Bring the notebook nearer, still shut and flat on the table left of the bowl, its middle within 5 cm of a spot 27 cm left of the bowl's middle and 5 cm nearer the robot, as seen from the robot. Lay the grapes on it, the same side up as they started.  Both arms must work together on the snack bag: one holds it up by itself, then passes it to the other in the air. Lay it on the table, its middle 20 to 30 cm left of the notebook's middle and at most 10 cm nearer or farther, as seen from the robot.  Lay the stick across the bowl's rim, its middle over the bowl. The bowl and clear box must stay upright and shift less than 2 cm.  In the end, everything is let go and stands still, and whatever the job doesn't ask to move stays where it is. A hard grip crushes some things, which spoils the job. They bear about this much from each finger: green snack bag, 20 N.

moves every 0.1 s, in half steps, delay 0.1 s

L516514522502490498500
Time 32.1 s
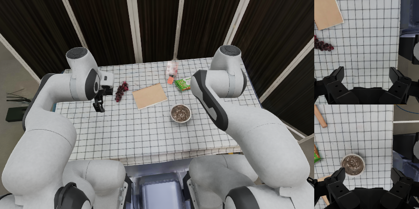C560 R559701367498600499503499400085e563615250 L435699366502600500503500400085e437614247

L532530543504478496500
L555552572505468494500
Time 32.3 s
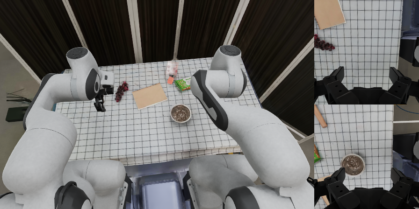C560 R559701367498600499503499400085e563615250 L437701368503600502509501400085e437613249

L564558583505462494500
L568558591507460493500
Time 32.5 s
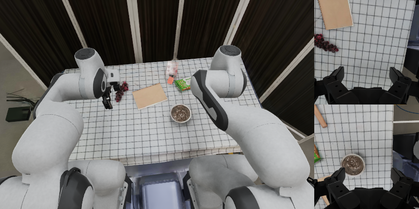C560 R559701367498600499503499400085e563615250 L442707375504600504522503402085e438610258

L568558591507460493500
L568560591507458493500
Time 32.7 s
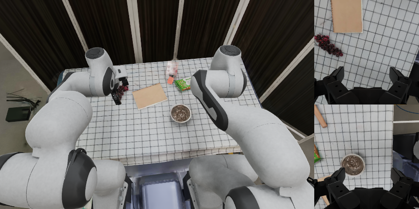C560 R559701367498600499503499400085e563615250 L449713385506600507536504407085e439608269

L569560593507458493500
L569560593507458493500
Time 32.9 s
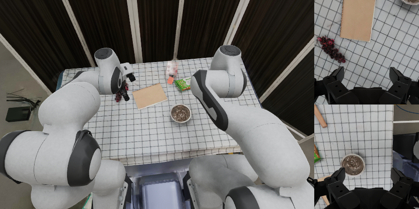C560 R559701367498600499503499400085e563615250 L456719394508599511551505414085e440607280

L565560593507458493500
L565560593507458495500
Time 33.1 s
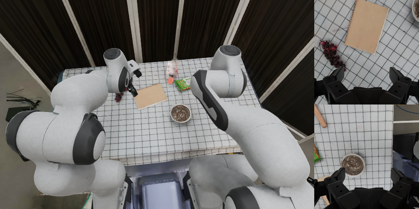C560 R559701367498600499503499400085e563615250 L464725403509599514564505423085e441608292

L565560593509458495500
L567560593507458495500
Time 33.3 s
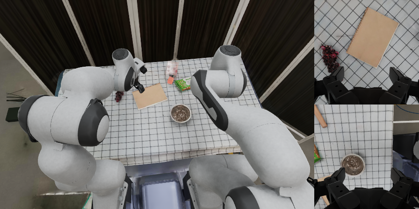C560 R559701367498600499503499400085e563615250 L470731412509598518576505435085e442610304

L567560593507458495500
L565560595507458495500
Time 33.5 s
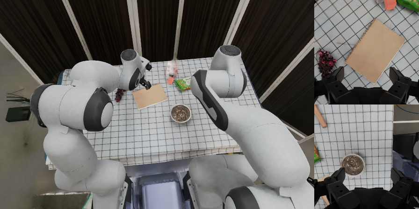C560 R559701367498600499503499400085e563615250 L477738422508597522585505448085e443614316

L565560595509458495500
L564566589509458495500
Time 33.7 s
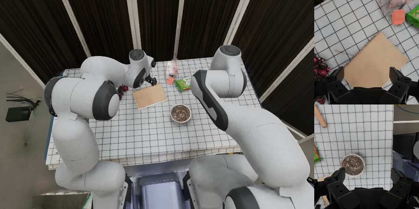C560 R559701367498600499503499400085e563615250 L484744431507597525592503462085e446620326

L562570588509460495500
L549576573506468497500
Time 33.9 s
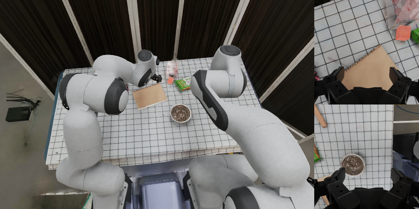C560 R559701367498600499503499400085e563615250 L493753442505595529598501481085e453630336

L538580560504476498500
L522564540502484498500
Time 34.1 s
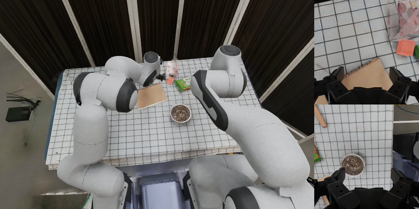C560 R559701367498600499503499400085e563615250 L496759446503595531599501488085e457636340

L517544530502490498500
L505516515
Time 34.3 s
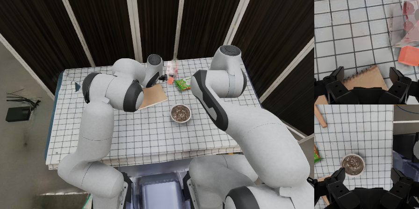C560 R559701367498600499503499400085e563615250 L499767451502595532600500493085e461642344

L502504504
hold
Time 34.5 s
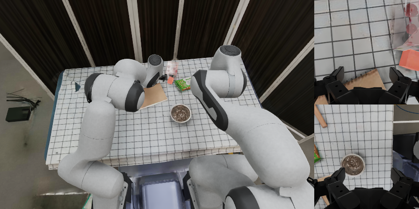C560 R559701367498600499503499400085e563615250 L499767451502595532600500494085e461643345

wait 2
L498516498
L498534496
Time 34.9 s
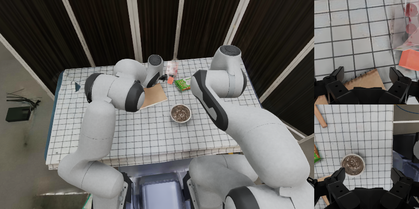C560 R559701367498600499503499400085e563615250 L499767451502595532600500494085e462643345

L498540498
L500532500
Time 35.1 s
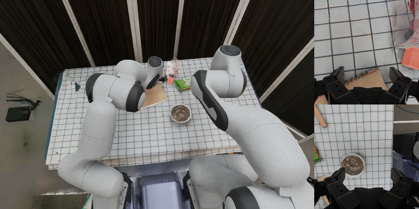C560 R559701367498600499503499400085e563615250 L498773450502595531600500494085e462645346

L496514496
L495508489
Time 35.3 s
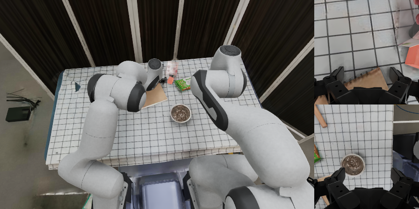C560 R559701367498600499503499400085e563615250 L498774450502595532600500494085e463646347

L492506481
L490500477
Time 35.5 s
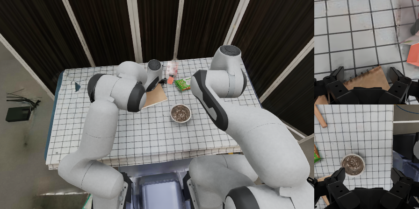C560 R559701367498600499503499400085e563615250 L497775448502595532600500494085e463646346

L489498467498500500500
L490500461496500502500
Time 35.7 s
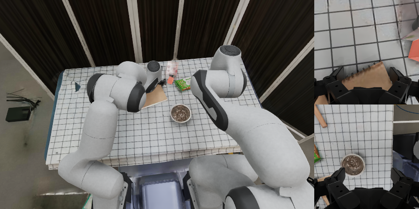C560 R559701367498600499503499400085e563615250 L496775446502595531600500494085e463645345

L487502447494500501500
L486500438492500501500
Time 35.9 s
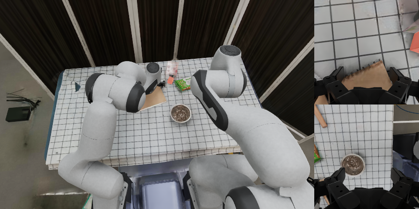C560 R559701367498600499503499400085e563615250 L495775442502595530600500494085e462642344

L481500426490500499500
L481500424490500499500
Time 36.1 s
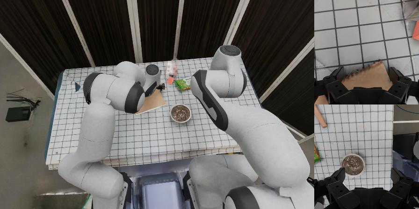C560 R559701367498600499503499400085e563615250 L493775433501597526600500494085e461638341

L479500422490500499500
L482502420492500499500
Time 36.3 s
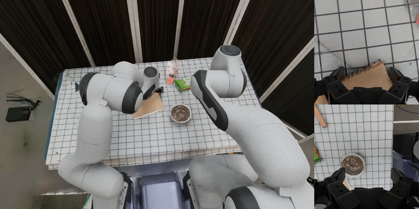C560 R559701367498600499503499400085e563615250 L491775425501597522600500495085e460634338

L481500422492500499500
L482500420490502501500
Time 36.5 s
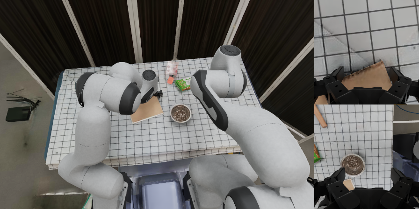C560 R559701367498600499503499400085e563615250 L489775419501598520600500495085e459632336

L481500422492502499500
L481498422
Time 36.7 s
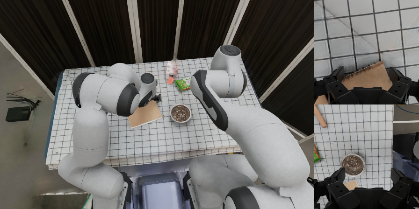C560 R559701367498600499503499400085e563615250 L487775411501599517600500494085e458629333

L479500424
L479500424498500500500
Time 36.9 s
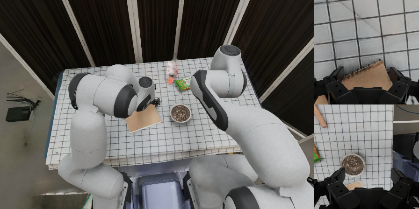C560 R559701367498600499503499400085e563615250 L485775403501599516600500494085e457626330

L484500434
L486500442
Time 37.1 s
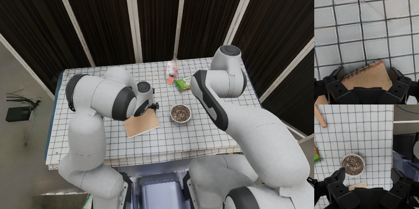C560 R559701367498600499503499400085e563615250 L483775394501599515600499494085e457623327

L488500457
L490502463
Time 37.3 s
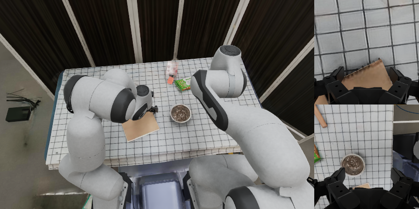C560 R559701367498600499503499400085e563615250 L482775390502599515600499494085e457622325

L496502482
L499500494
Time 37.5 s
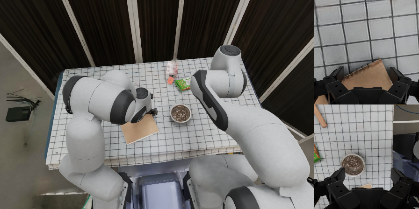C560 R559701367498600499503499400085e563615250 L481775388502599515600499494085e457621324

hold
hold
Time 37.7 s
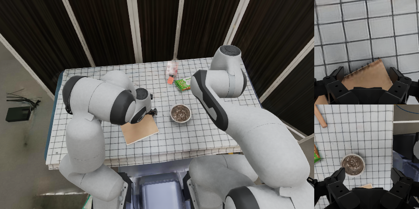C560 R559701367498600499503499400085e563615250 L481775387502599515600499494085e457621323

L502468504
L503436508
L483418530498502502500
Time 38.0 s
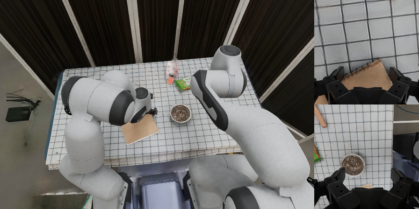C560 R559701367498600499503499400085e563615250 L482769389501599516600499494085e454618319

L459428548496506502500
L428466575492510501500
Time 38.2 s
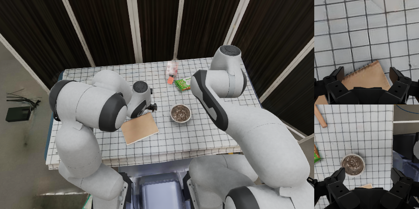C560 R559701367498600499503499400085e563615250 L478761393501599515600500493085e450615316

L417490586490512501500
L415502592488512501500
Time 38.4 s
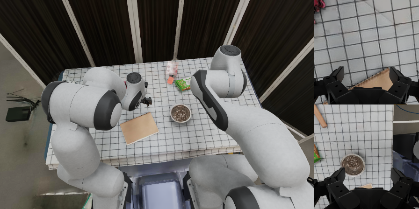C560 R559701367498600499503499400085e563615250 L471759399501599512599501490085e447615317

L418502595490512501500
L419496593490512499500
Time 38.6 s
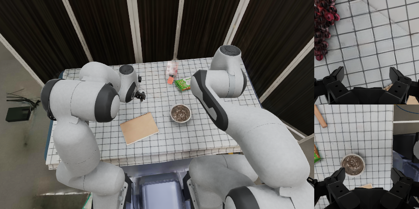C560 R559701367498600499503499400085e563615250 L461759409500600508599501485085e444618322

L417496592490512499500
L421508585490512499500
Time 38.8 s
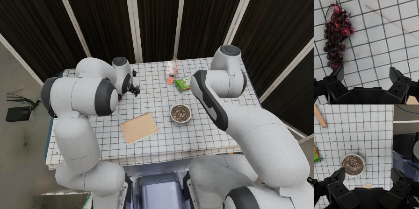C560 R559701367498600499503499400085e563615250 L449758420500600504598500480085e441622329

L432518578492510501500
L454524556494506499500
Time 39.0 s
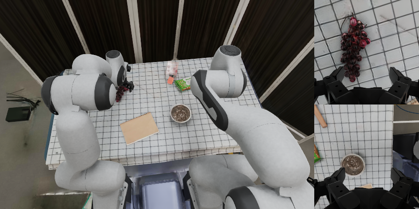C560 R559701367498600499503499400085e563615250 L442760428500600501597500477085e439626334

L468524541
L488512519
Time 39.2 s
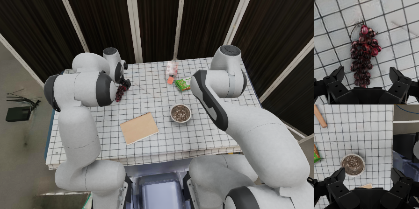C560 R559701367498600499503499400085e563615250 L438762432500600500597500476085e438629338

L499504508
L504498500
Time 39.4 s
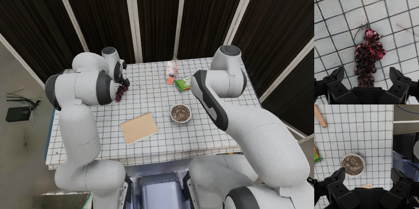C560 R559701367498600499503499400085e563615250 L437763433500600500597500476085e437630339

hold
hold
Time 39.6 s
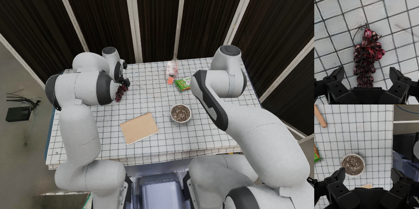C560 R559701367498600499503499400085e563615250 L438763433500600500597500476085e437630339

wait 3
L500524502
L502548504
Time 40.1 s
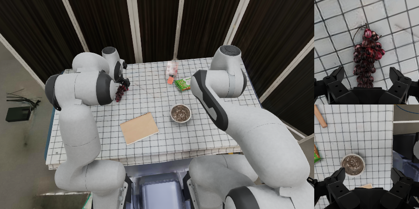C560 R559701367498600499503499400085e563615250 L438763433500600500597500475085e437631339

L501560508
L501552508
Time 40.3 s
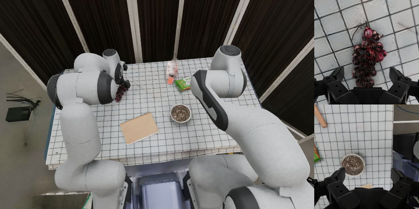C560 R559701367498600499503499400085e563615250 L438771434501600500597499476085e437634342

L499520506500500500460
L500504502500500502460
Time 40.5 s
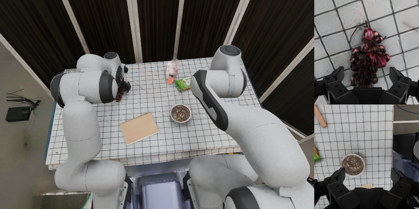C560 R559701367498600499503499400085e563615250 L438773434501600500597499476083e437636344

L500496502500500502460
L500498500500500502460
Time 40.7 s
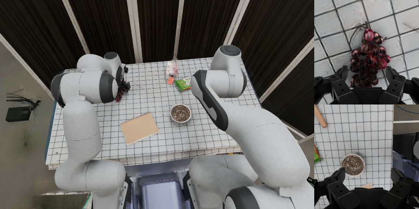C560 R559701367498600499503499400085e563615250 L438773434501600500597499475067e437636344

L498498500500500500460
L498502500500500500460
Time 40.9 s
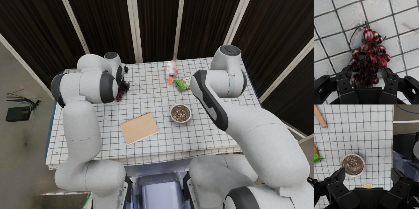C560 R559701367498600499503499400085e563615250 L438773434500600499597499475056e437636344

L498502500502500500460
L500502500502500500460
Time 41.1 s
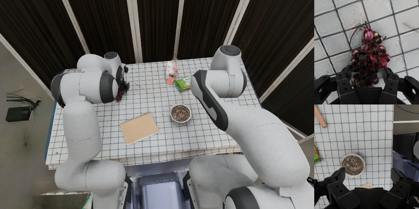C560 R559701367498600499503499400085e563615250 L438773434500600500597499476056e437636344

hold
hold
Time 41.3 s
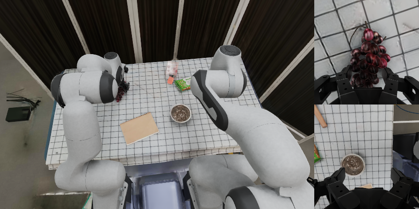C560 R559701367498600499503499400085e563615250 L438773434500600500597500476056e437636344

hold
L500472498
L500442496
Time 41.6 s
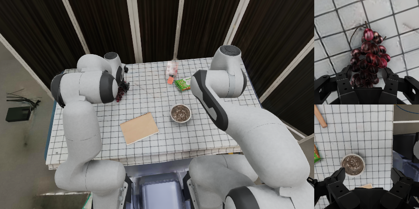C560 R559701367498600499503499400085e563615250 L438773434500600500597500476056e437635344

L515422465498506500490
L530426435498512500490
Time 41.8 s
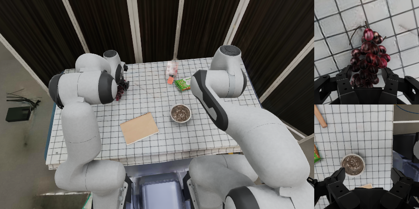C560 R559701367498600499503499400085e563615250 L438764433500600500597500474056e438630339

L548464404500514500490
L552488397502516500490
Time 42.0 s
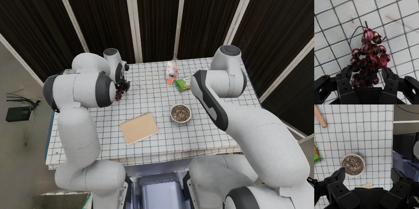C560 R559701367498600499503499400085e563615250 L443759423500600499595500469056e439624332

L551502392502518500490
L550496394502518500490
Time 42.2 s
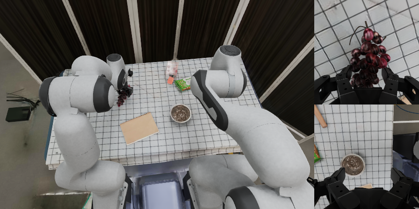C560 R559701367498600499503499400085e563615250 L449760412500600499593500462056e440620326

L548492394500516500490
L550492394500516500490
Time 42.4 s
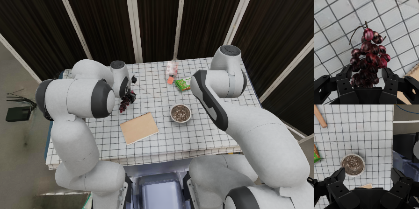C560 R559701367498600499503499400085e563615250 L454760401500600499590500456056e441616320

L550496396502518500490
L550496396502518500490
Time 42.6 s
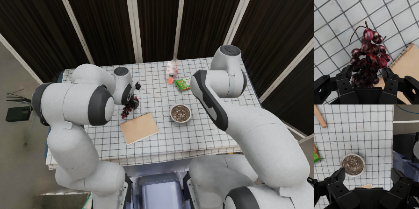C560 R559701367498600499503499400085e563615250 L460760390500600499587500450056e442613313

L550496396502516498490
L550496400500516498490
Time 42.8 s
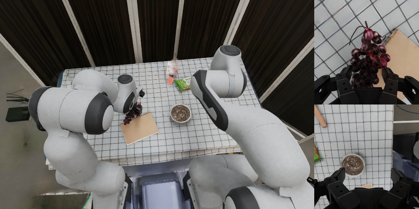C560 R559701367498600499503499400085e563615250 L463760382500600499584500446056e443612309

L540510419500512498490
L530524437500510500490
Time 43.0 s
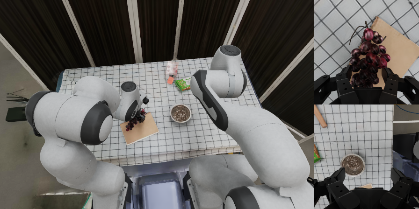C560 R559701367498600499503499400085e563615250 L468760371500600499581500441056e444610303

L515540473
L507548493
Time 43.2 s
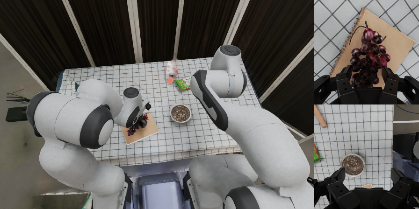C560 R559701367498600499503499400085e563615250 L471764365500600499579500438056e445611305

L499540508
L499526506
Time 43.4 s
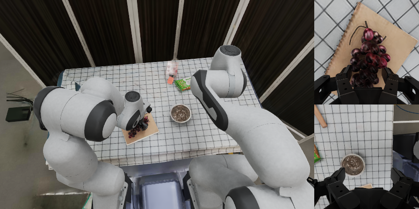C560 R559701367498600499503499400085e563615250 L471768365500600499579499438056e446612309

L502506504502500500529
L502500502502500500529
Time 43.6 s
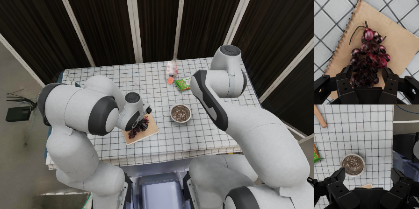C560 R559701367498600499503499400085e563615250 L471770366500600500579500438056e447613312

L500498502500500500529
L498498502500498500521
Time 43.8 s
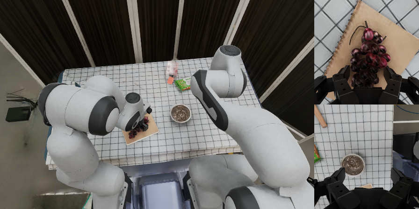C560 R559701367498600499503499400085e563615250 L471771366500600500579500438073e447613312

L500498502500500500512
hold
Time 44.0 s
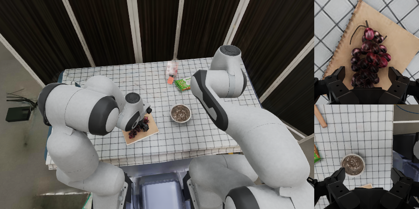C560 R559701367498600499503499400085e563615250 L471771366500600500579500439083e447613312

hold
hold
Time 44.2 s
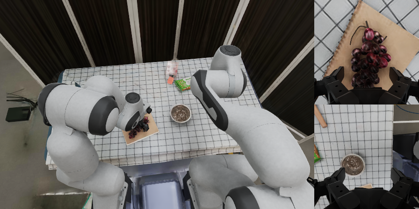C560 R559701367498600499503499400085e563615250 L471770366500600500579500438085e447613312

hold
R510514525493512507460 L500466500
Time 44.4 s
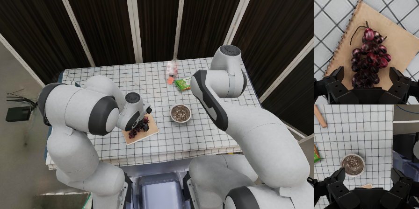C560 R559701367498600499503499400085e563615250 L471770366500600500579500438085e447613311

R519528550488524515460 L500434500
R534546588479534526464 L513400515502500498500
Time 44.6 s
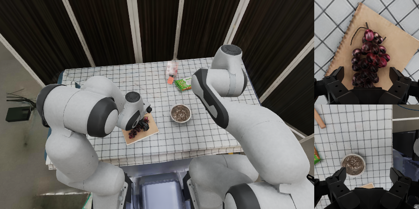C560 R561703371493600495494495400072e563612258 L472764366500600500579500438085e445611304

R536552600477540530473 L527394529507498495500
R538550608477544532482 L551414557511498491460
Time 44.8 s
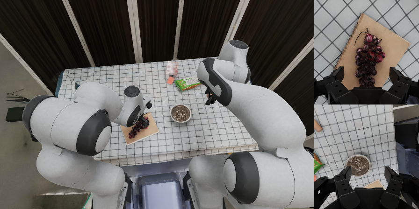C560 R565710381481597489480485403053e564608275 L474753370502600503579500439085e444608294

R536550606477546532492 L563432572511500489460
R534548606475546532500 L574472590511500489460
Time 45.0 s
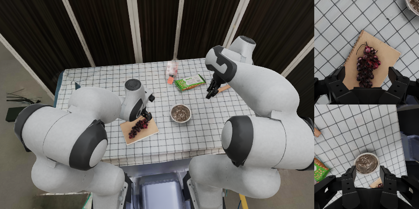C560 R569715392467593486465474410045e566608294 L481745377506600508579501439072e443608292

R538550608475544532500 L579494596511500491460
R538550610475544534500 L583510600513498491460
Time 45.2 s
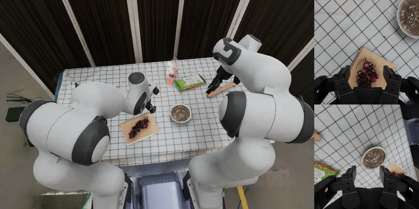C560 R572720400458589484457465417045e568610306 L487743384509599511579500439058e445608296

R538550608477546534500 L582506602513498491460
R540550608477546534500 L580502602513498489460
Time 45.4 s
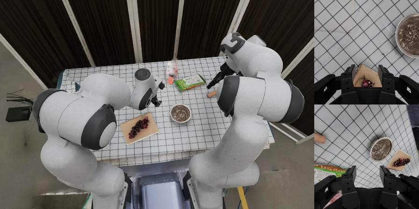C560 R577727414441580486447449433045e572619326 L498744397513598517580500440035e448612307

R540550608477544532500 L581504600513498489465
R538550610475544532500 L581506600513498491474
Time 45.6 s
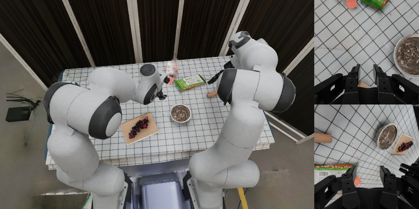C560 R581733424430571490443437447045e577628338 L506744407517596522580499440016e451615315

R539552610475546532500 L580504602513500491484
R534566600479540530500 L580502604515500491493
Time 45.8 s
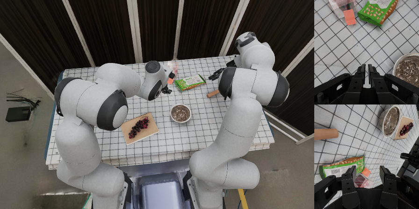C560 R584737433424565495442429460045e582637345 L512744415519595525580500440004e453618320

R531578589484532525500 L578506602515498489500
R521586568488522517500 L575532596513498491500
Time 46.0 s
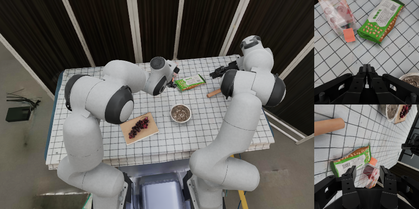C560 R588745442417556502445420474045e588649352 L521743425523593530580500440001e457624327

R517584554493514511500 L571554591511498493500
R511560535495508506500 L553578573509498495499
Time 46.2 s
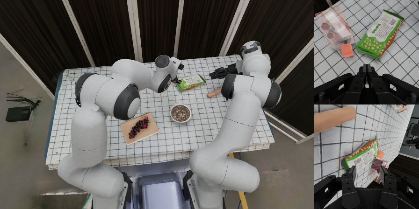C560 R590757449414551507448416482045e593663356 L530749437526590535581499441001e462633335

R509544527498506504500 L543584556506500497499
R503516514 L527566537
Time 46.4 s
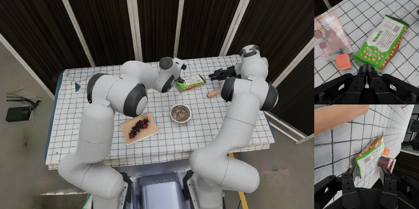C560 R591762452414550508449415484045e594669358 L535758442527589536581499441001e466641341

R501502506 L517546532504500500499
L509518515
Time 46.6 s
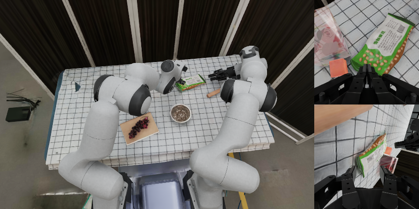C560 R591762453414550508449415484045e595670358 L537762445528589537581499441001e468646344

L502506504
hold
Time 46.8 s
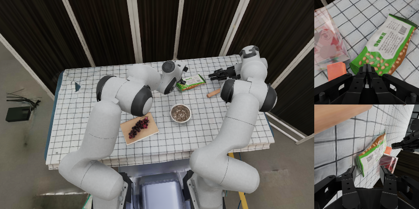C560 R592762453414550508449415484045e595670358 L538763446528589537581500441001e469648344

hold
hold
hold
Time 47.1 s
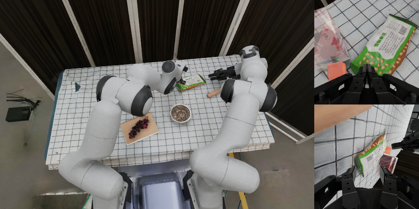C560 R592762453414550508449415484045e595670358 L537763446527589538581500441001e469648344

hold
hold
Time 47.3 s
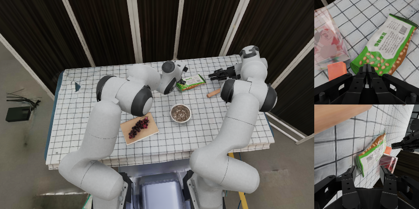C560 R592762453414550508449415484045e595670358 L537763446527588538581500441001e469648344

R492510503 L500516502
R483518508500496500500 L500532504
R481522508 L500534504
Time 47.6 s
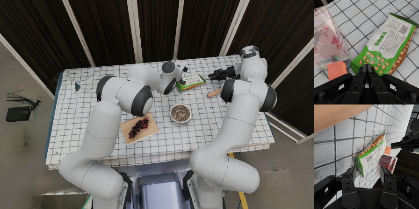C560 R591763453414550508450415484045e595671358 L537765446527589538581500441001e470648345

R485520509 L502524504
R490512503 L502512502
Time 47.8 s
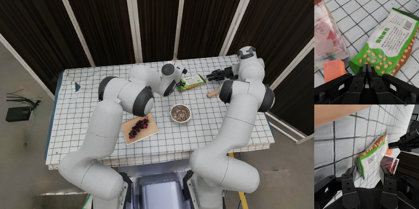C560 R588765454413550507450415483045e594673359 L537769446527588538581500441001e470651346

R490510501 L502514502
R476510502 L502512502
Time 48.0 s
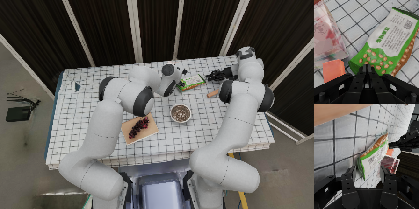C560 R587766454413550506450415484045e594673359 L537770446527589538581500441001e471652346

R464504502 L502506504
R457500504
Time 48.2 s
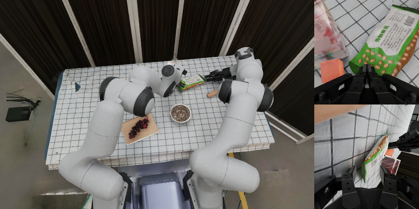C560 R585767454413549506450415483045e593672359 L537771446527588538581500441001e471652346

R460500502
R466500501500502502500
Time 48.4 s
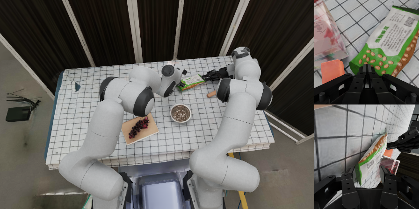C560 R579766454414550506450415483045e590670360 L537770446527588538581500441001e471652346

R468498501499500506500
R468490503497500512500
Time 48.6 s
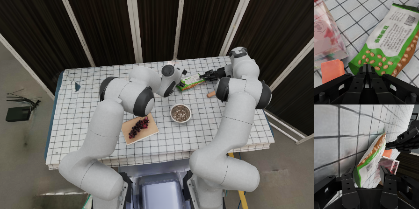C560 R576766454413548506451414484045e589669360 L537771446527588538581500441001e471652346

R466484503494500516500
R474482503494500520500
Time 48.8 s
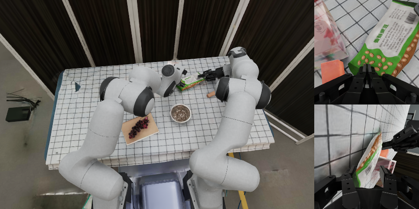C560 R573765454411545506455412485045e589669360 L537771446527588538581500441001e471652347

R482484504494500520500 L500498500
R487486505496500518500
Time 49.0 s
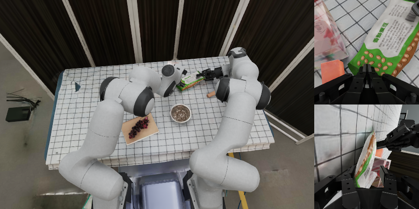C560 R570762454407537504463408488045e591672360 L537771446527588538581500441001e471653347

R490490503497500512500 L500496500
R494494503497500506471 L500494498
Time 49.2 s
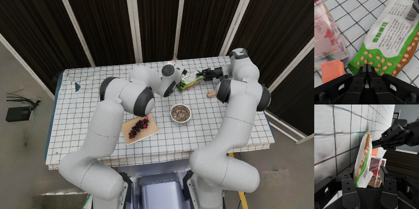C560 R569762454406533504467406489045e591674360 L537771446527588538581500441001e471652347

R498496502500500502471 L500492498
R500500502500500500475 L500494498
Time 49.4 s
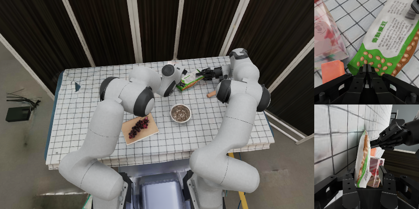C560 R569761454405532504468406489037e592674360 L537770446527588538581500441001e471652346

R498500500500500500484
R498500502500500500494
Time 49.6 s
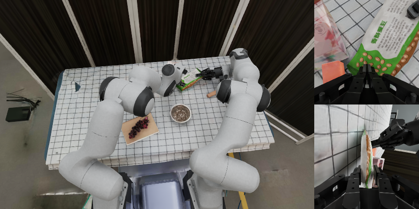C560 R569761455405532504468406489019e592674360 L537770447527588538581500441001e471652346

hold
hold
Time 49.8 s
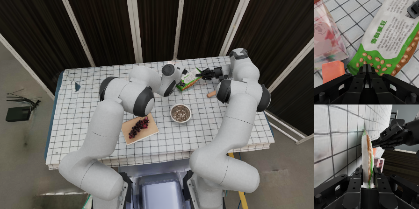C560 R569761455405532504468406489016e592674360 L537770446527588538581500441001e471652346

hold
R500474500497502510500 L493468489
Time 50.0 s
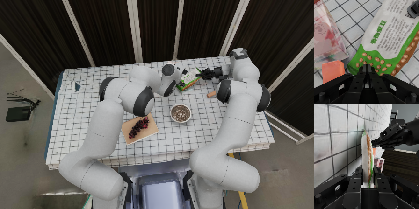C560 R568761455405532504468406489016e592674360 L537770446527588538581500441001e471652346

R500448500494502520500 L488438483
R504428498493502527500 L476408474
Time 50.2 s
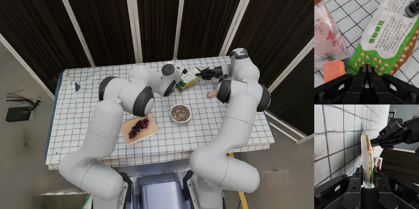C560 R568756455403526504474404492016e593674360 L537764445528588538581500441001e469647344

R506430501492502525500 L471406471
R496434498491502527500 L451424467493496485540
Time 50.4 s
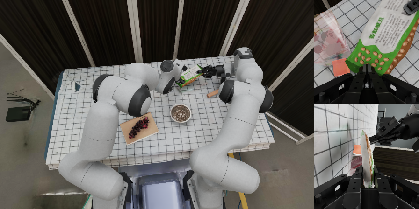C560 R568750455402519504481402494016e595674359 L535756443527588538581500441001e467641341

R488436497491502527500 L435440464487494471540
R462452480494502523500 L417472468484494462540
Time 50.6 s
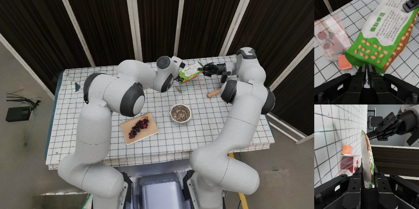C560 R567742454400506504494400498016e596673358 L528747438535587535582489444013e456633338

R470478481497500510500 L434484477487494469536
R451484471497500506500 L448492475487494467528
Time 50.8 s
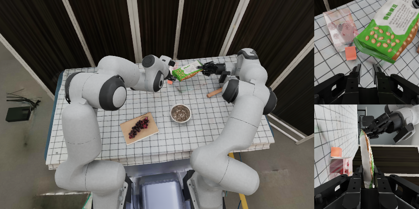C560 R564739453400502504498400500016e597672357 L521745437542585532582480447027e445631339

R473488485 L462486480489494469519
R451490467499502506500 L436488478485494464510
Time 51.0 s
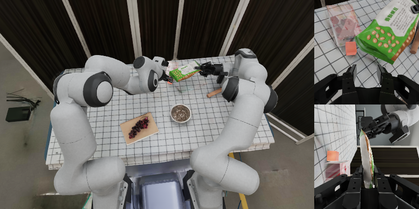C560 R560738451400500504500400500016e595668357 L517744434550582529581468450044e434632340

R470498481 L447486485489494471500
R443494468497502506500 L432484475488494463500
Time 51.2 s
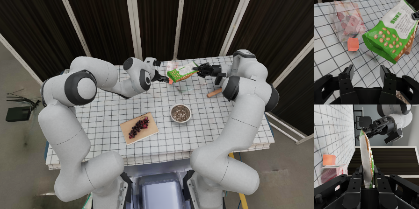C560 R556737448400498504502400501016e594664356 L510743432558577527578457454050e421634340

R468494483 L458486482491494473500
R445494467499502506500 L430482475486494460500
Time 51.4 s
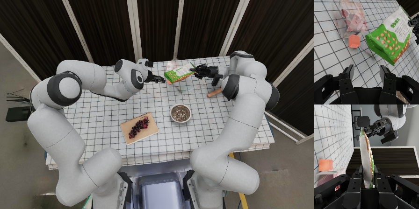C560 R550736445400496504504400502016e593660356 L502741429568569525572444459050e406639338

R431492461499502508500 L411480469479488450500
R409490449497500510500 L385472461478488438500
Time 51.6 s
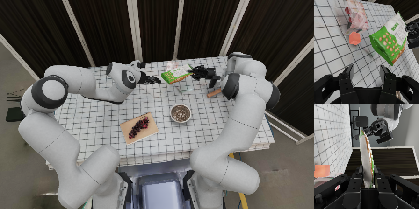C560 R546736442400494505506400502016e591658355 L497740428575563523566434465050e395644335

R406492451497502508500 L374478458478488440500
R416492454497502508500 L395478460476488441500
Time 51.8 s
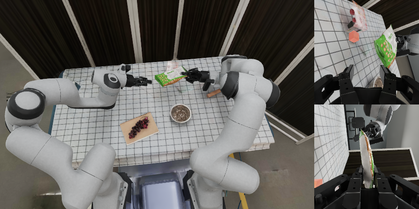C560 R536735437401490504510401503016e589654354 L483738423586546523551417475050e377654325

R416494450497502508500 L403476466477486444500
R418498452499502506500 L415484462479488448500
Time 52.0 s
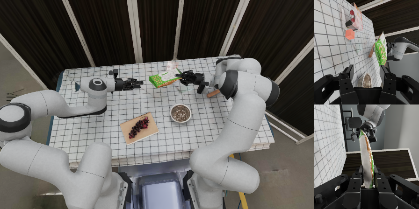C560 R527734432401487505513401504016e586650353 L473735419593529523533407485050e367663314

R422498458500502504500 L426492459481490452500
R443498468 L457498470485494464500
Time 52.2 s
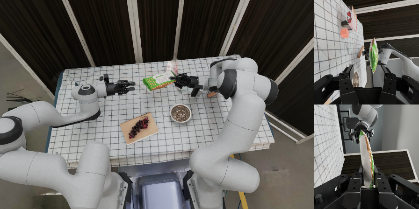C560 R518734427401485505516401505016e584648353 L464734415596513526515401494050e361670305

R462498476500502502500 L474500481490494475500
R485498488 L490500495495498489500
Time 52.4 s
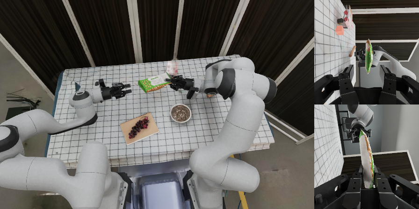C560 R511734424401484505516401505016e582646353 L459733411596501528501400499050e358675299

R498500496
hold
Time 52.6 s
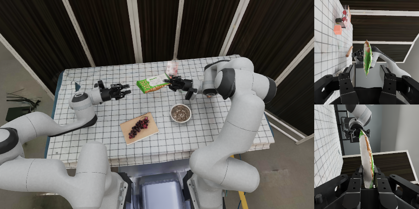C560 R511734423402483506517402505016e581646352 L459733411596499529499400500050e358676298

hold
L498504500
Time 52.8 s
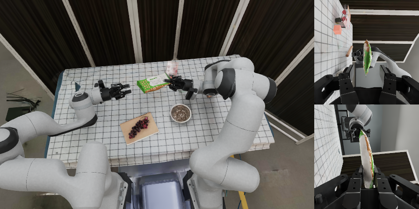C560 R511734423402483506517402505016e581646352 L459733411596500529500400500050e358676299

hold
hold
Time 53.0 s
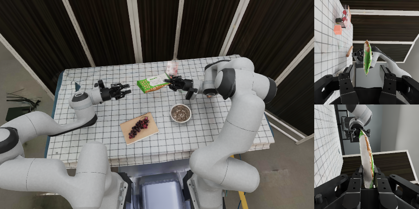C560 R511734423402483506517402505016e581646352 L459733411596500529500400500050e358676299

hold
hold
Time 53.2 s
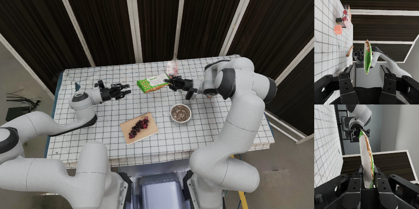C560 R511734423402483506517402505016e581646352 L459733411596500529500400500050e358676299

L524496498502494502500
L547492496504488504500
L562490502504488502500
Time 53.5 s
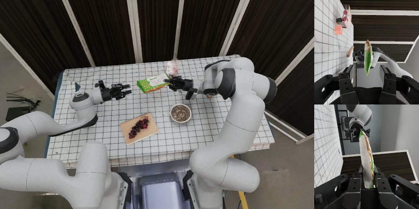C560 R511734423402483506517402505016e581646352 L461733411595501530501400500050e358676299

L555492509502490500500
L546498523
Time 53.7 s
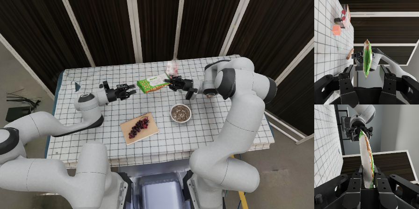C560 R511734423402484506517402505016e581646352 L468732411594502534502400499050e358679300

L550498523
L552500521
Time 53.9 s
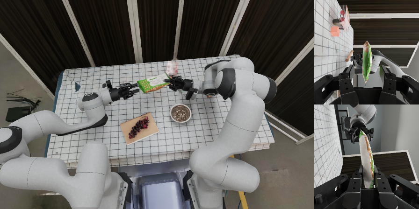C560 R511734423402484506517402505016e581646352 L473732413594502535502400499050e358682303

L548500525
L542500520e514510542
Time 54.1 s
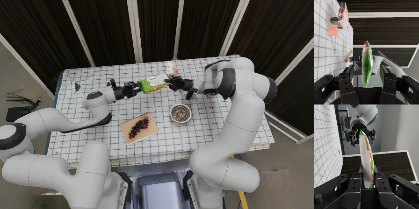C560 R511734423402484506517402505016e581646352 L478732415594502535502400499050e360684308

L536500518e514502538
L517498510502500500466
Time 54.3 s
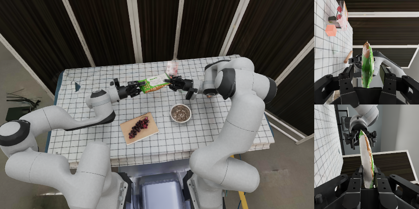C560 R511734423402484506517402505016e581646352 L483732417594501535502400498050e361685312

L504498504500500500466
L494500501500500500470
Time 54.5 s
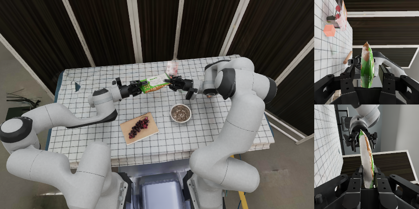C560 R511734423402484506517402505016e581646352 L484732417594502535502400498041e362685314

L498500500500500500479
L500500498500500500488
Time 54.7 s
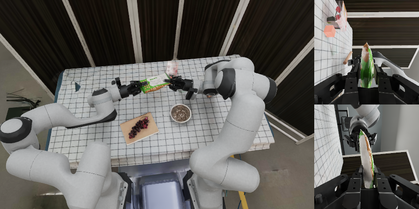C560 R511734423402484506517402505016e581646352 L484732417594501535502400498023e362684314

hold
R498500500500500500539 Le504486504
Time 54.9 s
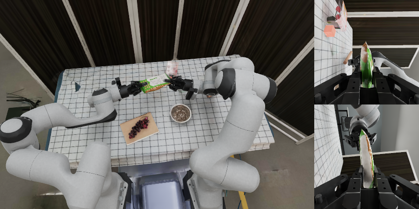C560 R511734423402484506517402505016e581646352 L484732417594502535502400498016e362684314

R498498500500500500539 Le503482506
R500500500500500500536
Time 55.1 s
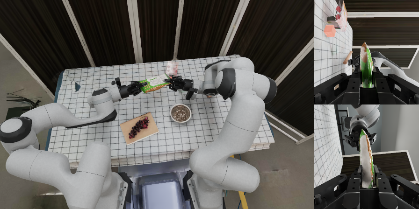C560 R511734423402483506517402505028e581646352 L484732417594502535502400498016e362683314

R500500500500500500527
R500502500498500500518
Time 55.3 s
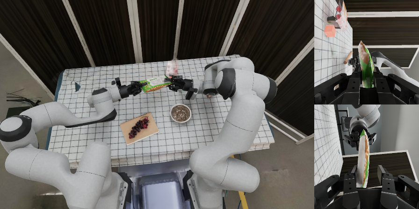C560 R511734423402483506517402505042e581645352 L484732417594502535502400498016e362682314

R500500500500500500509
hold
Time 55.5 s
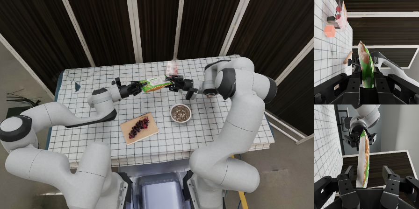C560 R511734423402484506517402505055e581645352 L484732417594501535502400498016e362682314

hold
hold
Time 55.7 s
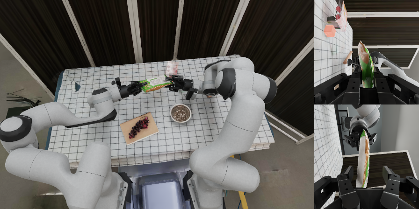C560 R511734423402484506517402505055e581645352 L484732417594501535502400498016e362682314

R530504499 L475504486
R560510498 L449506469500502502500
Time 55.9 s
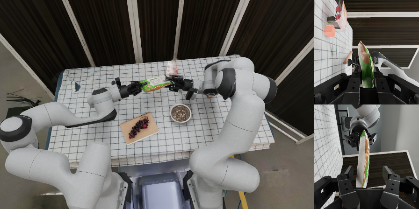C560 R511734423402484506517401505055e582646352 L483732417594501535502400498016e362681314

R580512500507494489505 L415508445500504502500
R576510501514486475505 L400506434498506504500
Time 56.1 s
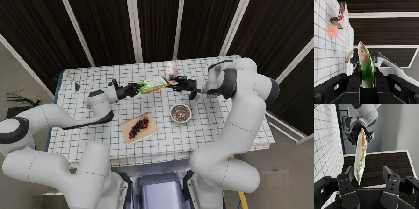C560 R522736423401486505514401503055e584646351 L474734412594502534503400498016e360676306

R561504510524474458505 L396508432498508504500e496420419
R559502512529468447500 L398510434498508504500
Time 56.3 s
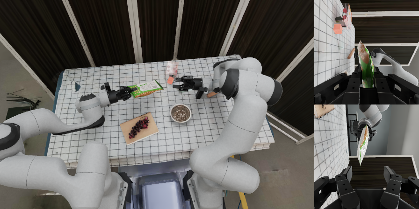C560 R527736423400496499504400497060e585645351 L466734407594503533504400499016e359671300

R563506512532468443500 L400510434496508504500
R565508510531470447500 L398512434496506504500
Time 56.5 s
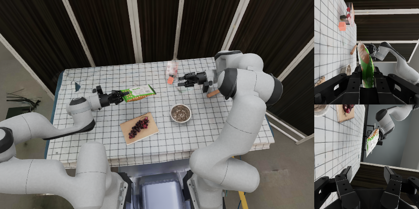C560 R535736425404523486480404482060e581640348 L452736399595505531505400500016e360662291

R567512509531470447500 L396510432498508504500
R567512511531468445500 L396510434498508504500e520450456
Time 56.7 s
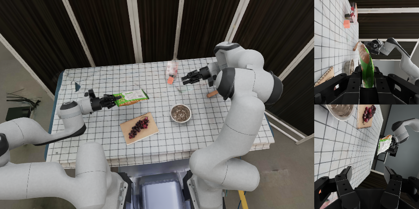C560 R541737426409538481468410471060e579638347 L444736394595506529506400500016e361658286

R565506512531468445500 L398512436498508504500e521454468
R565506512531468447500 L400512438498506504500
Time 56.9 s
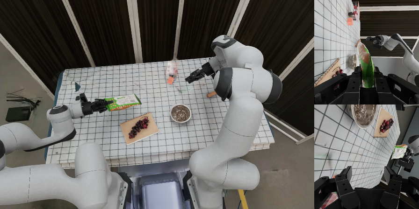C560 R548738428422558477455422456060e576634345 L433737387596507527508400501016e363654280

R569510511531470447500 L398512436498506504500
R571510509531470445500 L394512433498506504500
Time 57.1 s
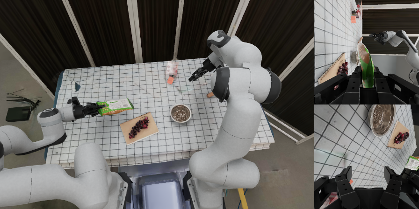C560 R557738430442578477446442439060e572630342 L419739379596509525509400501016e365650276

R567506509533470445500 L403522440496508504500
R567506511533470445500 L414530449496508504500e499502508
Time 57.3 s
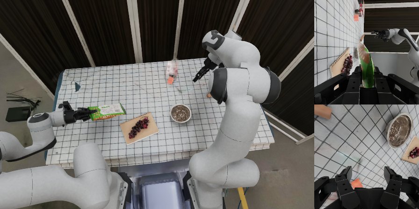C560 R564738432462591482444462427060e568626338 L408741372597511523511401502016e365650274

R569512511531470445500 L441544468497506508500e496504522
R571514511531470445500 L458550478497504512500
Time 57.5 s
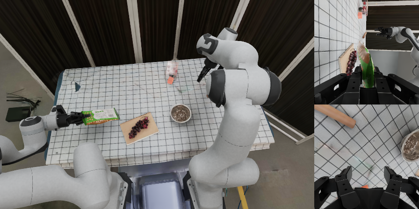C560 R570739433477597488446477419060e566624335 L403744369597512522512401502016e365650274

R585516514523458466500 L475554488496502516500
R601520516512448485500 L479560490496500516500
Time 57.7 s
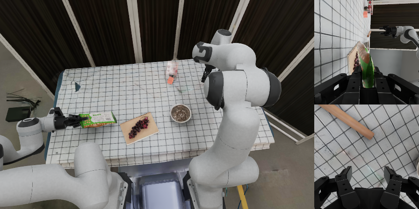C560 R578741435499600499459499409060e565622333 L398750367596518520518402503016e364651276

R624526524502442496500 L484556494497500512500
R619528532502438498500 L490550499497502510500
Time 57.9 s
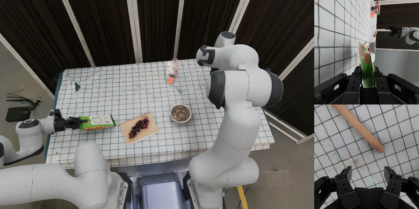C560 R589742436500600500474499403060e567623334 L397755366595522520522403504016e364652277

R604532530500436502500 L496528502497502506529
R610530529500438502500 L498508500500500502529
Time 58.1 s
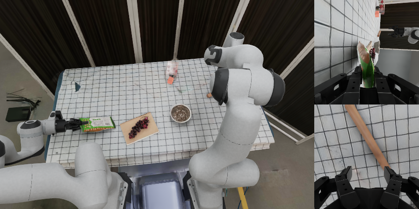C560 R601745439501600500498500400060e571627338 L396759366595525520524403505017e363653278

R616530527500438500500 L496504498499500508526
R610530529500438500500 L490514497496500518517e517468514
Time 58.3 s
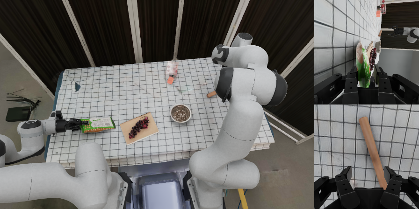C560 R613749441500600500521500402060e577631342 L396760366595526520525403505032e363653279

R590538527498446502500 L488522497493500527509e524452520
R576544521498456502500 L488522497493500529500
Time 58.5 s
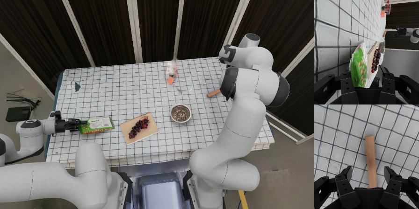C560 R624752444500600500542500409060e583636345 L394762366592533519532406507045e365650279

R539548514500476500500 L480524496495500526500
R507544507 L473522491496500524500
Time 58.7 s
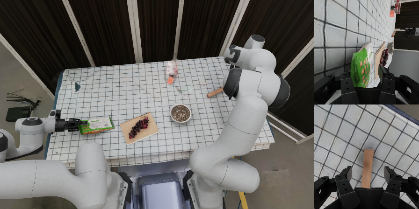C560 R632757445500600500554500416060e587642347 L393764366588543519542410509045e367646282

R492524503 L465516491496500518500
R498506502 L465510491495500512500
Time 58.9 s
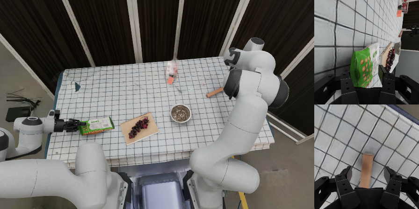C560 R632761446500600500555500417060e588644349 L389766365585549518549413509045e368644282

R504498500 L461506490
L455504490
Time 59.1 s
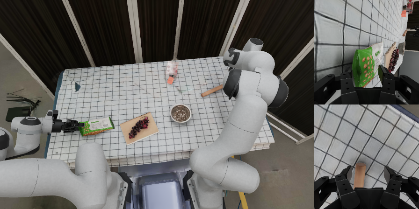C560 R632761446500600500555500416060e588644349 L386766364583552518551415511045e369643282

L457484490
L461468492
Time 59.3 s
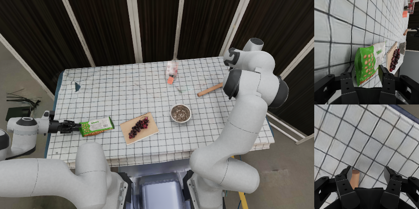C560 R632761446500600500555500416060e588644349 L381766363583552518551415511045e369643282

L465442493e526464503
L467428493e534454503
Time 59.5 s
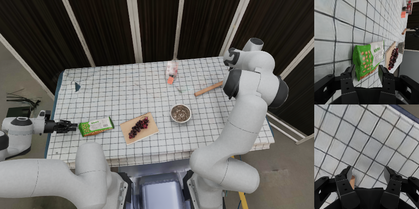C560 R632761446500600500555500417060e588644349 L376761362583552517551415511045e371640282

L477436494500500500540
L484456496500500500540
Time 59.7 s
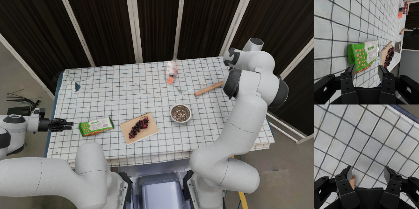C560 R632761446500600500555500417060e588644349 L373753361583553517552415511048e373637282

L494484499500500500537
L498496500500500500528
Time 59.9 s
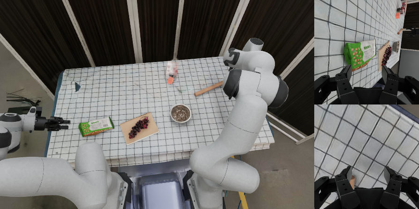C560 R632761446500600500555500417060e588644349 L372751361583552517551415511066e374636282

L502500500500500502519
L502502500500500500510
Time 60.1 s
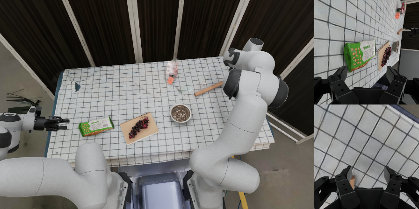C560 R632761446500600500555500417060e588644349 L372751361583552517551415510079e374635282

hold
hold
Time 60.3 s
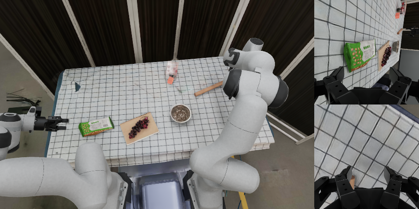C560 R632761446500600500555500417060e588644349 L372751361583552517551415510085e375635282

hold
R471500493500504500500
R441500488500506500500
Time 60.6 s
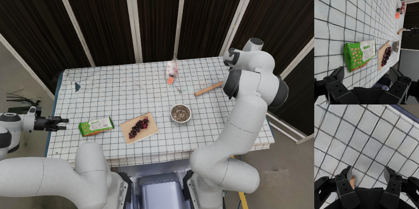C560 R631761446500600500555500416060e588644349 L372751361583552517551415510085e374635282

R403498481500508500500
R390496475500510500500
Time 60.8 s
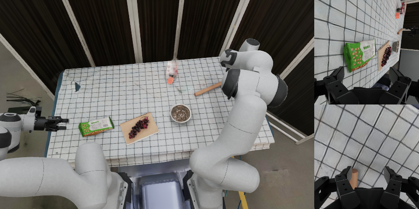C560 R623762445500600500553500415060e585641348 L372751361583552517551415510085e374635282

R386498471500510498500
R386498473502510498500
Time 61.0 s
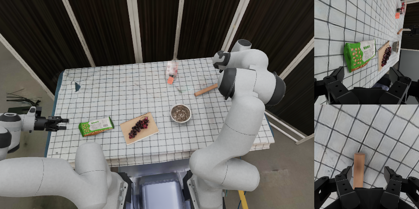C560 R609761442499600499549500413060e579636346 L372751361583552517551415510085e374636282

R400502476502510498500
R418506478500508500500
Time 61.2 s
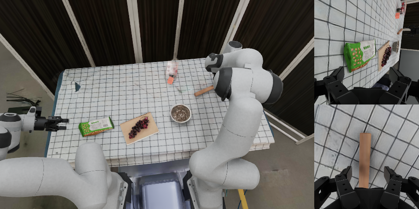C560 R599761440500600500547500412060e576634345 L372751361583552517551415510085e374636282

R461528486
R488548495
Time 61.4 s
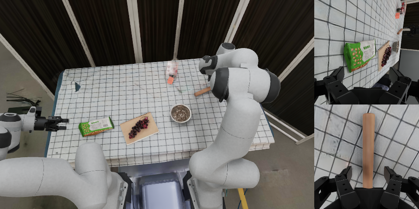C560 R592763438500600499545500411060e573633344 L372751361583552517551415510085e374636282

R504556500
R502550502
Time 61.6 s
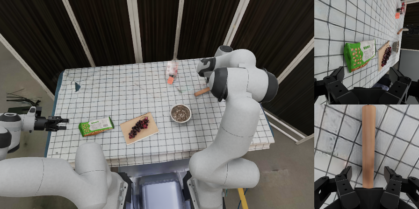C560 R591770437500600499544499410060e573635346 L372751361583552517551415510085e374636282

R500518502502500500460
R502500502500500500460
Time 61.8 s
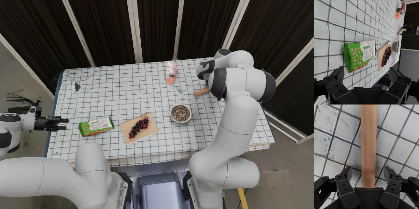C560 R591773438500600500545500411057e573637348 L372751361583552517551415510085e374636282

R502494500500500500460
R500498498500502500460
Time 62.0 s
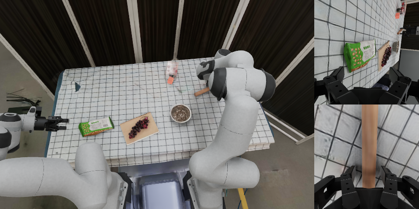C560 R591773438500600500545500411043e573637348 L372751361583552517551415510085e374636282

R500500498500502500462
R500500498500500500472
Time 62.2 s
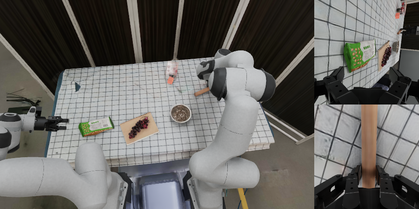C560 R591772438500600500544500410025e573637348 L372751361583552517551415510085e374636282

R500500498500500500475
R500500498500500500475
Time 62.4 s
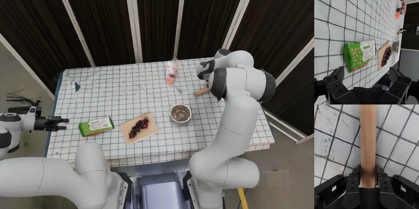C560 R591772438500600500544500410025e573637348 L372751361583552517551415510085e374636282

R500470498500500500475
R502440500
R500400500
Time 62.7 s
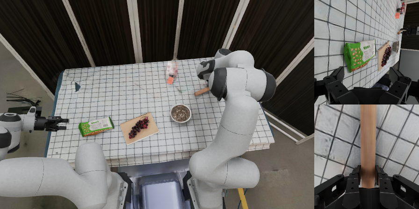C560 R592770438500600500544500410025e573635346 L372751361583552517551415510085e374636282

R496388498
R465420464
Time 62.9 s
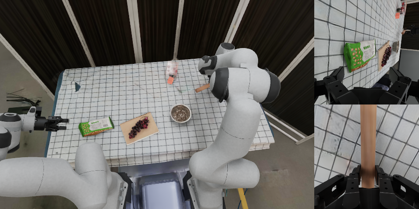C560 R591758438500600500544500410025e572630342 L372751361583552517551415510085e374636282

R436454435
R414492415
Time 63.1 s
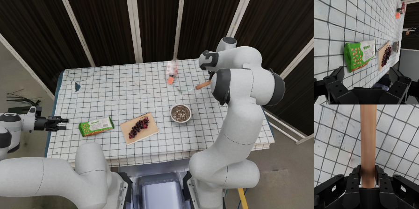C560 R585750432499600499544499410025e569623334 L372751361583552517551415510085e374636282

R415498419
R419502420
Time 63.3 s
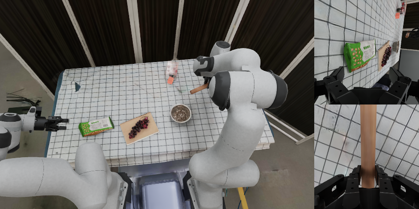C560 R576750423499600499545500410025e566619328 L372751361583552517551415510085e374636282

R417502420
R415500419
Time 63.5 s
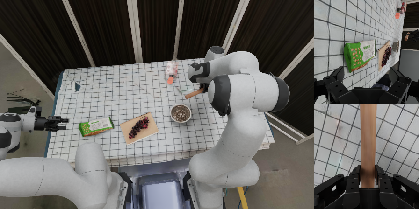C560 R569750417499600499545499410025e564616324 L372751361583552517551415510085e374636282

R417500420
R419500420
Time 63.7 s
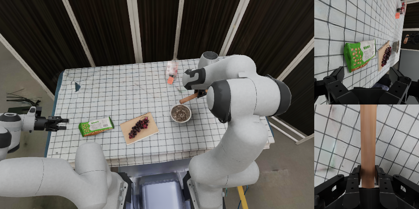C560 R560751408499600499545499410025e562614318 L372751361583552517551415510085e374636282

R417500422
R421500424
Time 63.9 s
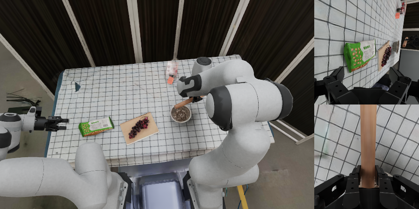C560 R549751398500600499545499410025e559611311 L372751361583552517551415510085e374636282

R425502428
R445518446
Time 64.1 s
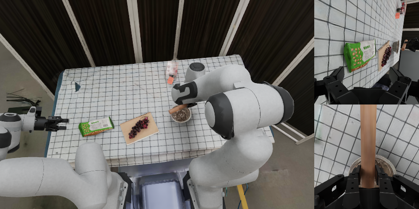C560 R541751390500600499545499411025e558610307 L372751361583552517551415510085e374636282

R459532466
R485540488
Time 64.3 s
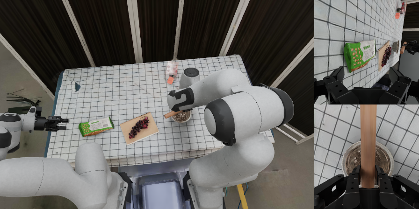C560 R538753386500600499545500410025e557609306 L372751361583552517551415510085e374636282

R496536502
R501524506
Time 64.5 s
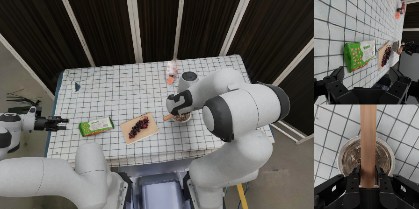C560 R536757385500600499544500410025e556610309 L372751361583552517551415510085e374636282

R499518506
R499508506500500498535
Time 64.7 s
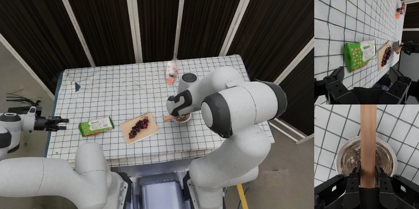C560 R537760385500600499544500410025e556611312 L372751361583552517551415510085e374636282

R499502506500500498535
R500498504502500500535
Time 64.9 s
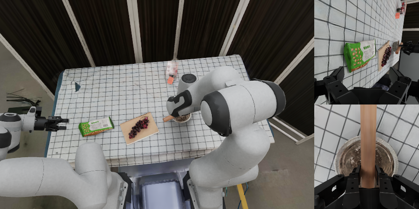C560 R536761385500600500544500410029e556611313 L372751361583552517551415510085e374636282

R500500502500500500526
R500500500500500500518
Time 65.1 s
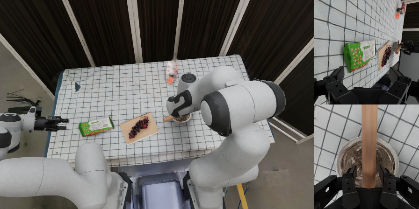C560 R536760385500600500544500410047e556611313 L372751361583552517551415510085e374636282

R500498502500500500509
hold
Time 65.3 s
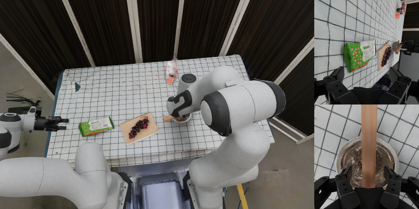C560 R536760385500600500544500410060e556611313 L372751361583552517551415510085e374636282

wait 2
R500468500
R500436500
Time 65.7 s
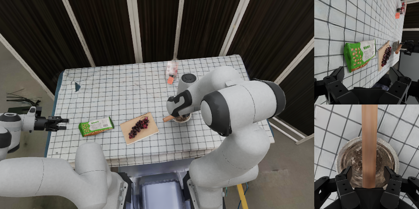C560 R537760385500600500544500410060e556611311 L372751361583552517551415510085e374636282

R517402492500500500525
R534398483500500500525
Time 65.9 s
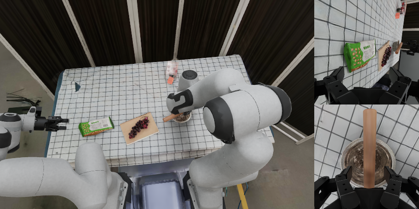C560 R537752386500600500544500410062e557609304 L372751361583552517551415510085e374636282

R561418474500500500522
R573438473500500500513
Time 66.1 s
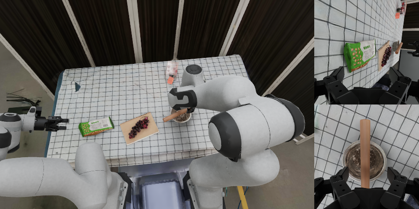C560 R541741384500600500544500410077e559607292 L372751361583552517551415510085e374636282

R559462476
R540472484
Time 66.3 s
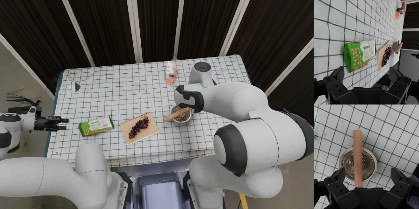C560 R549735381500600500544500410085e560607284 L372751361583552517551415510085e374636282

R515488493
R506498499
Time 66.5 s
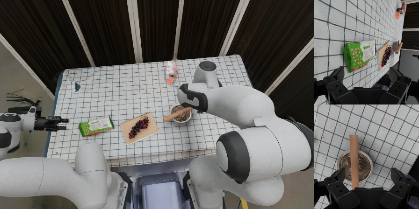C560 R552733380500600500544500410085e561607280 L372751361583552517551415510085e374636282

R502504500
hold
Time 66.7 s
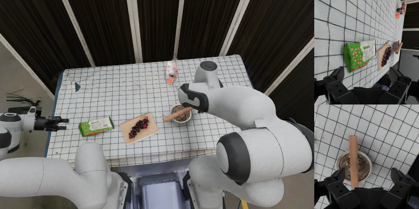C560 R552732380500600500544500410085e561607279 L372751361583552517551415510085e374636282

hold
hold
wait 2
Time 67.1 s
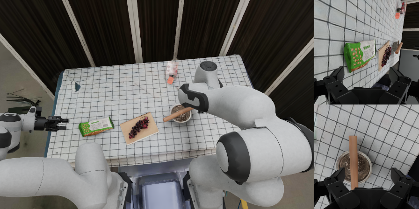C560 R552733380500600500544500410085e561607280 L372751361583552517551415510085e374636282

hold
hold
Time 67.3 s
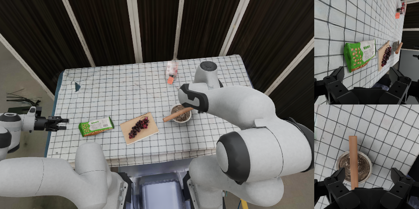C560 R552733380500600500544500410085e561607280 L372751361583552517551415510085e374636282

hold
hold
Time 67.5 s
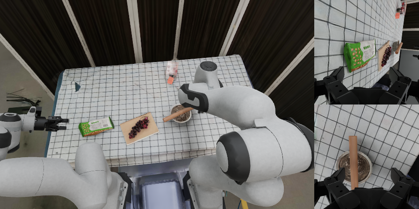C560 R552733380500600500544500410085e561607280 L372751361583552517551415510085e374636282

hold
hold
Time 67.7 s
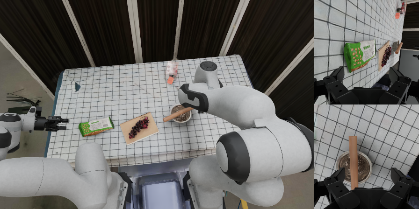C560 R552733380500600500544500410085e561607280 L372751361583552517551415510085e374636282

hold
hold
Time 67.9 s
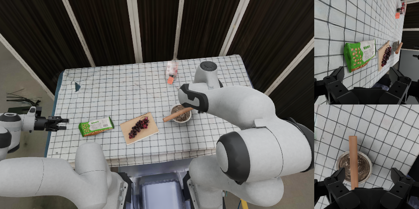C560 R552733380500600500544500410085e561607280 L372751361583552517551415510085e374636282

hold
hold
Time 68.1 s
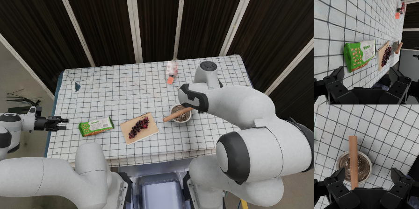C560 R552733380500600500544500410085e561607280 L372751361583552517551415510085e374636282

hold
hold
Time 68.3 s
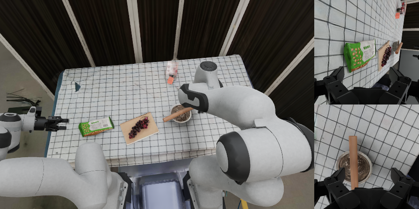C560 R552733380500600500544500410085e561607280 L372751361583552517551415510085e374636282

done
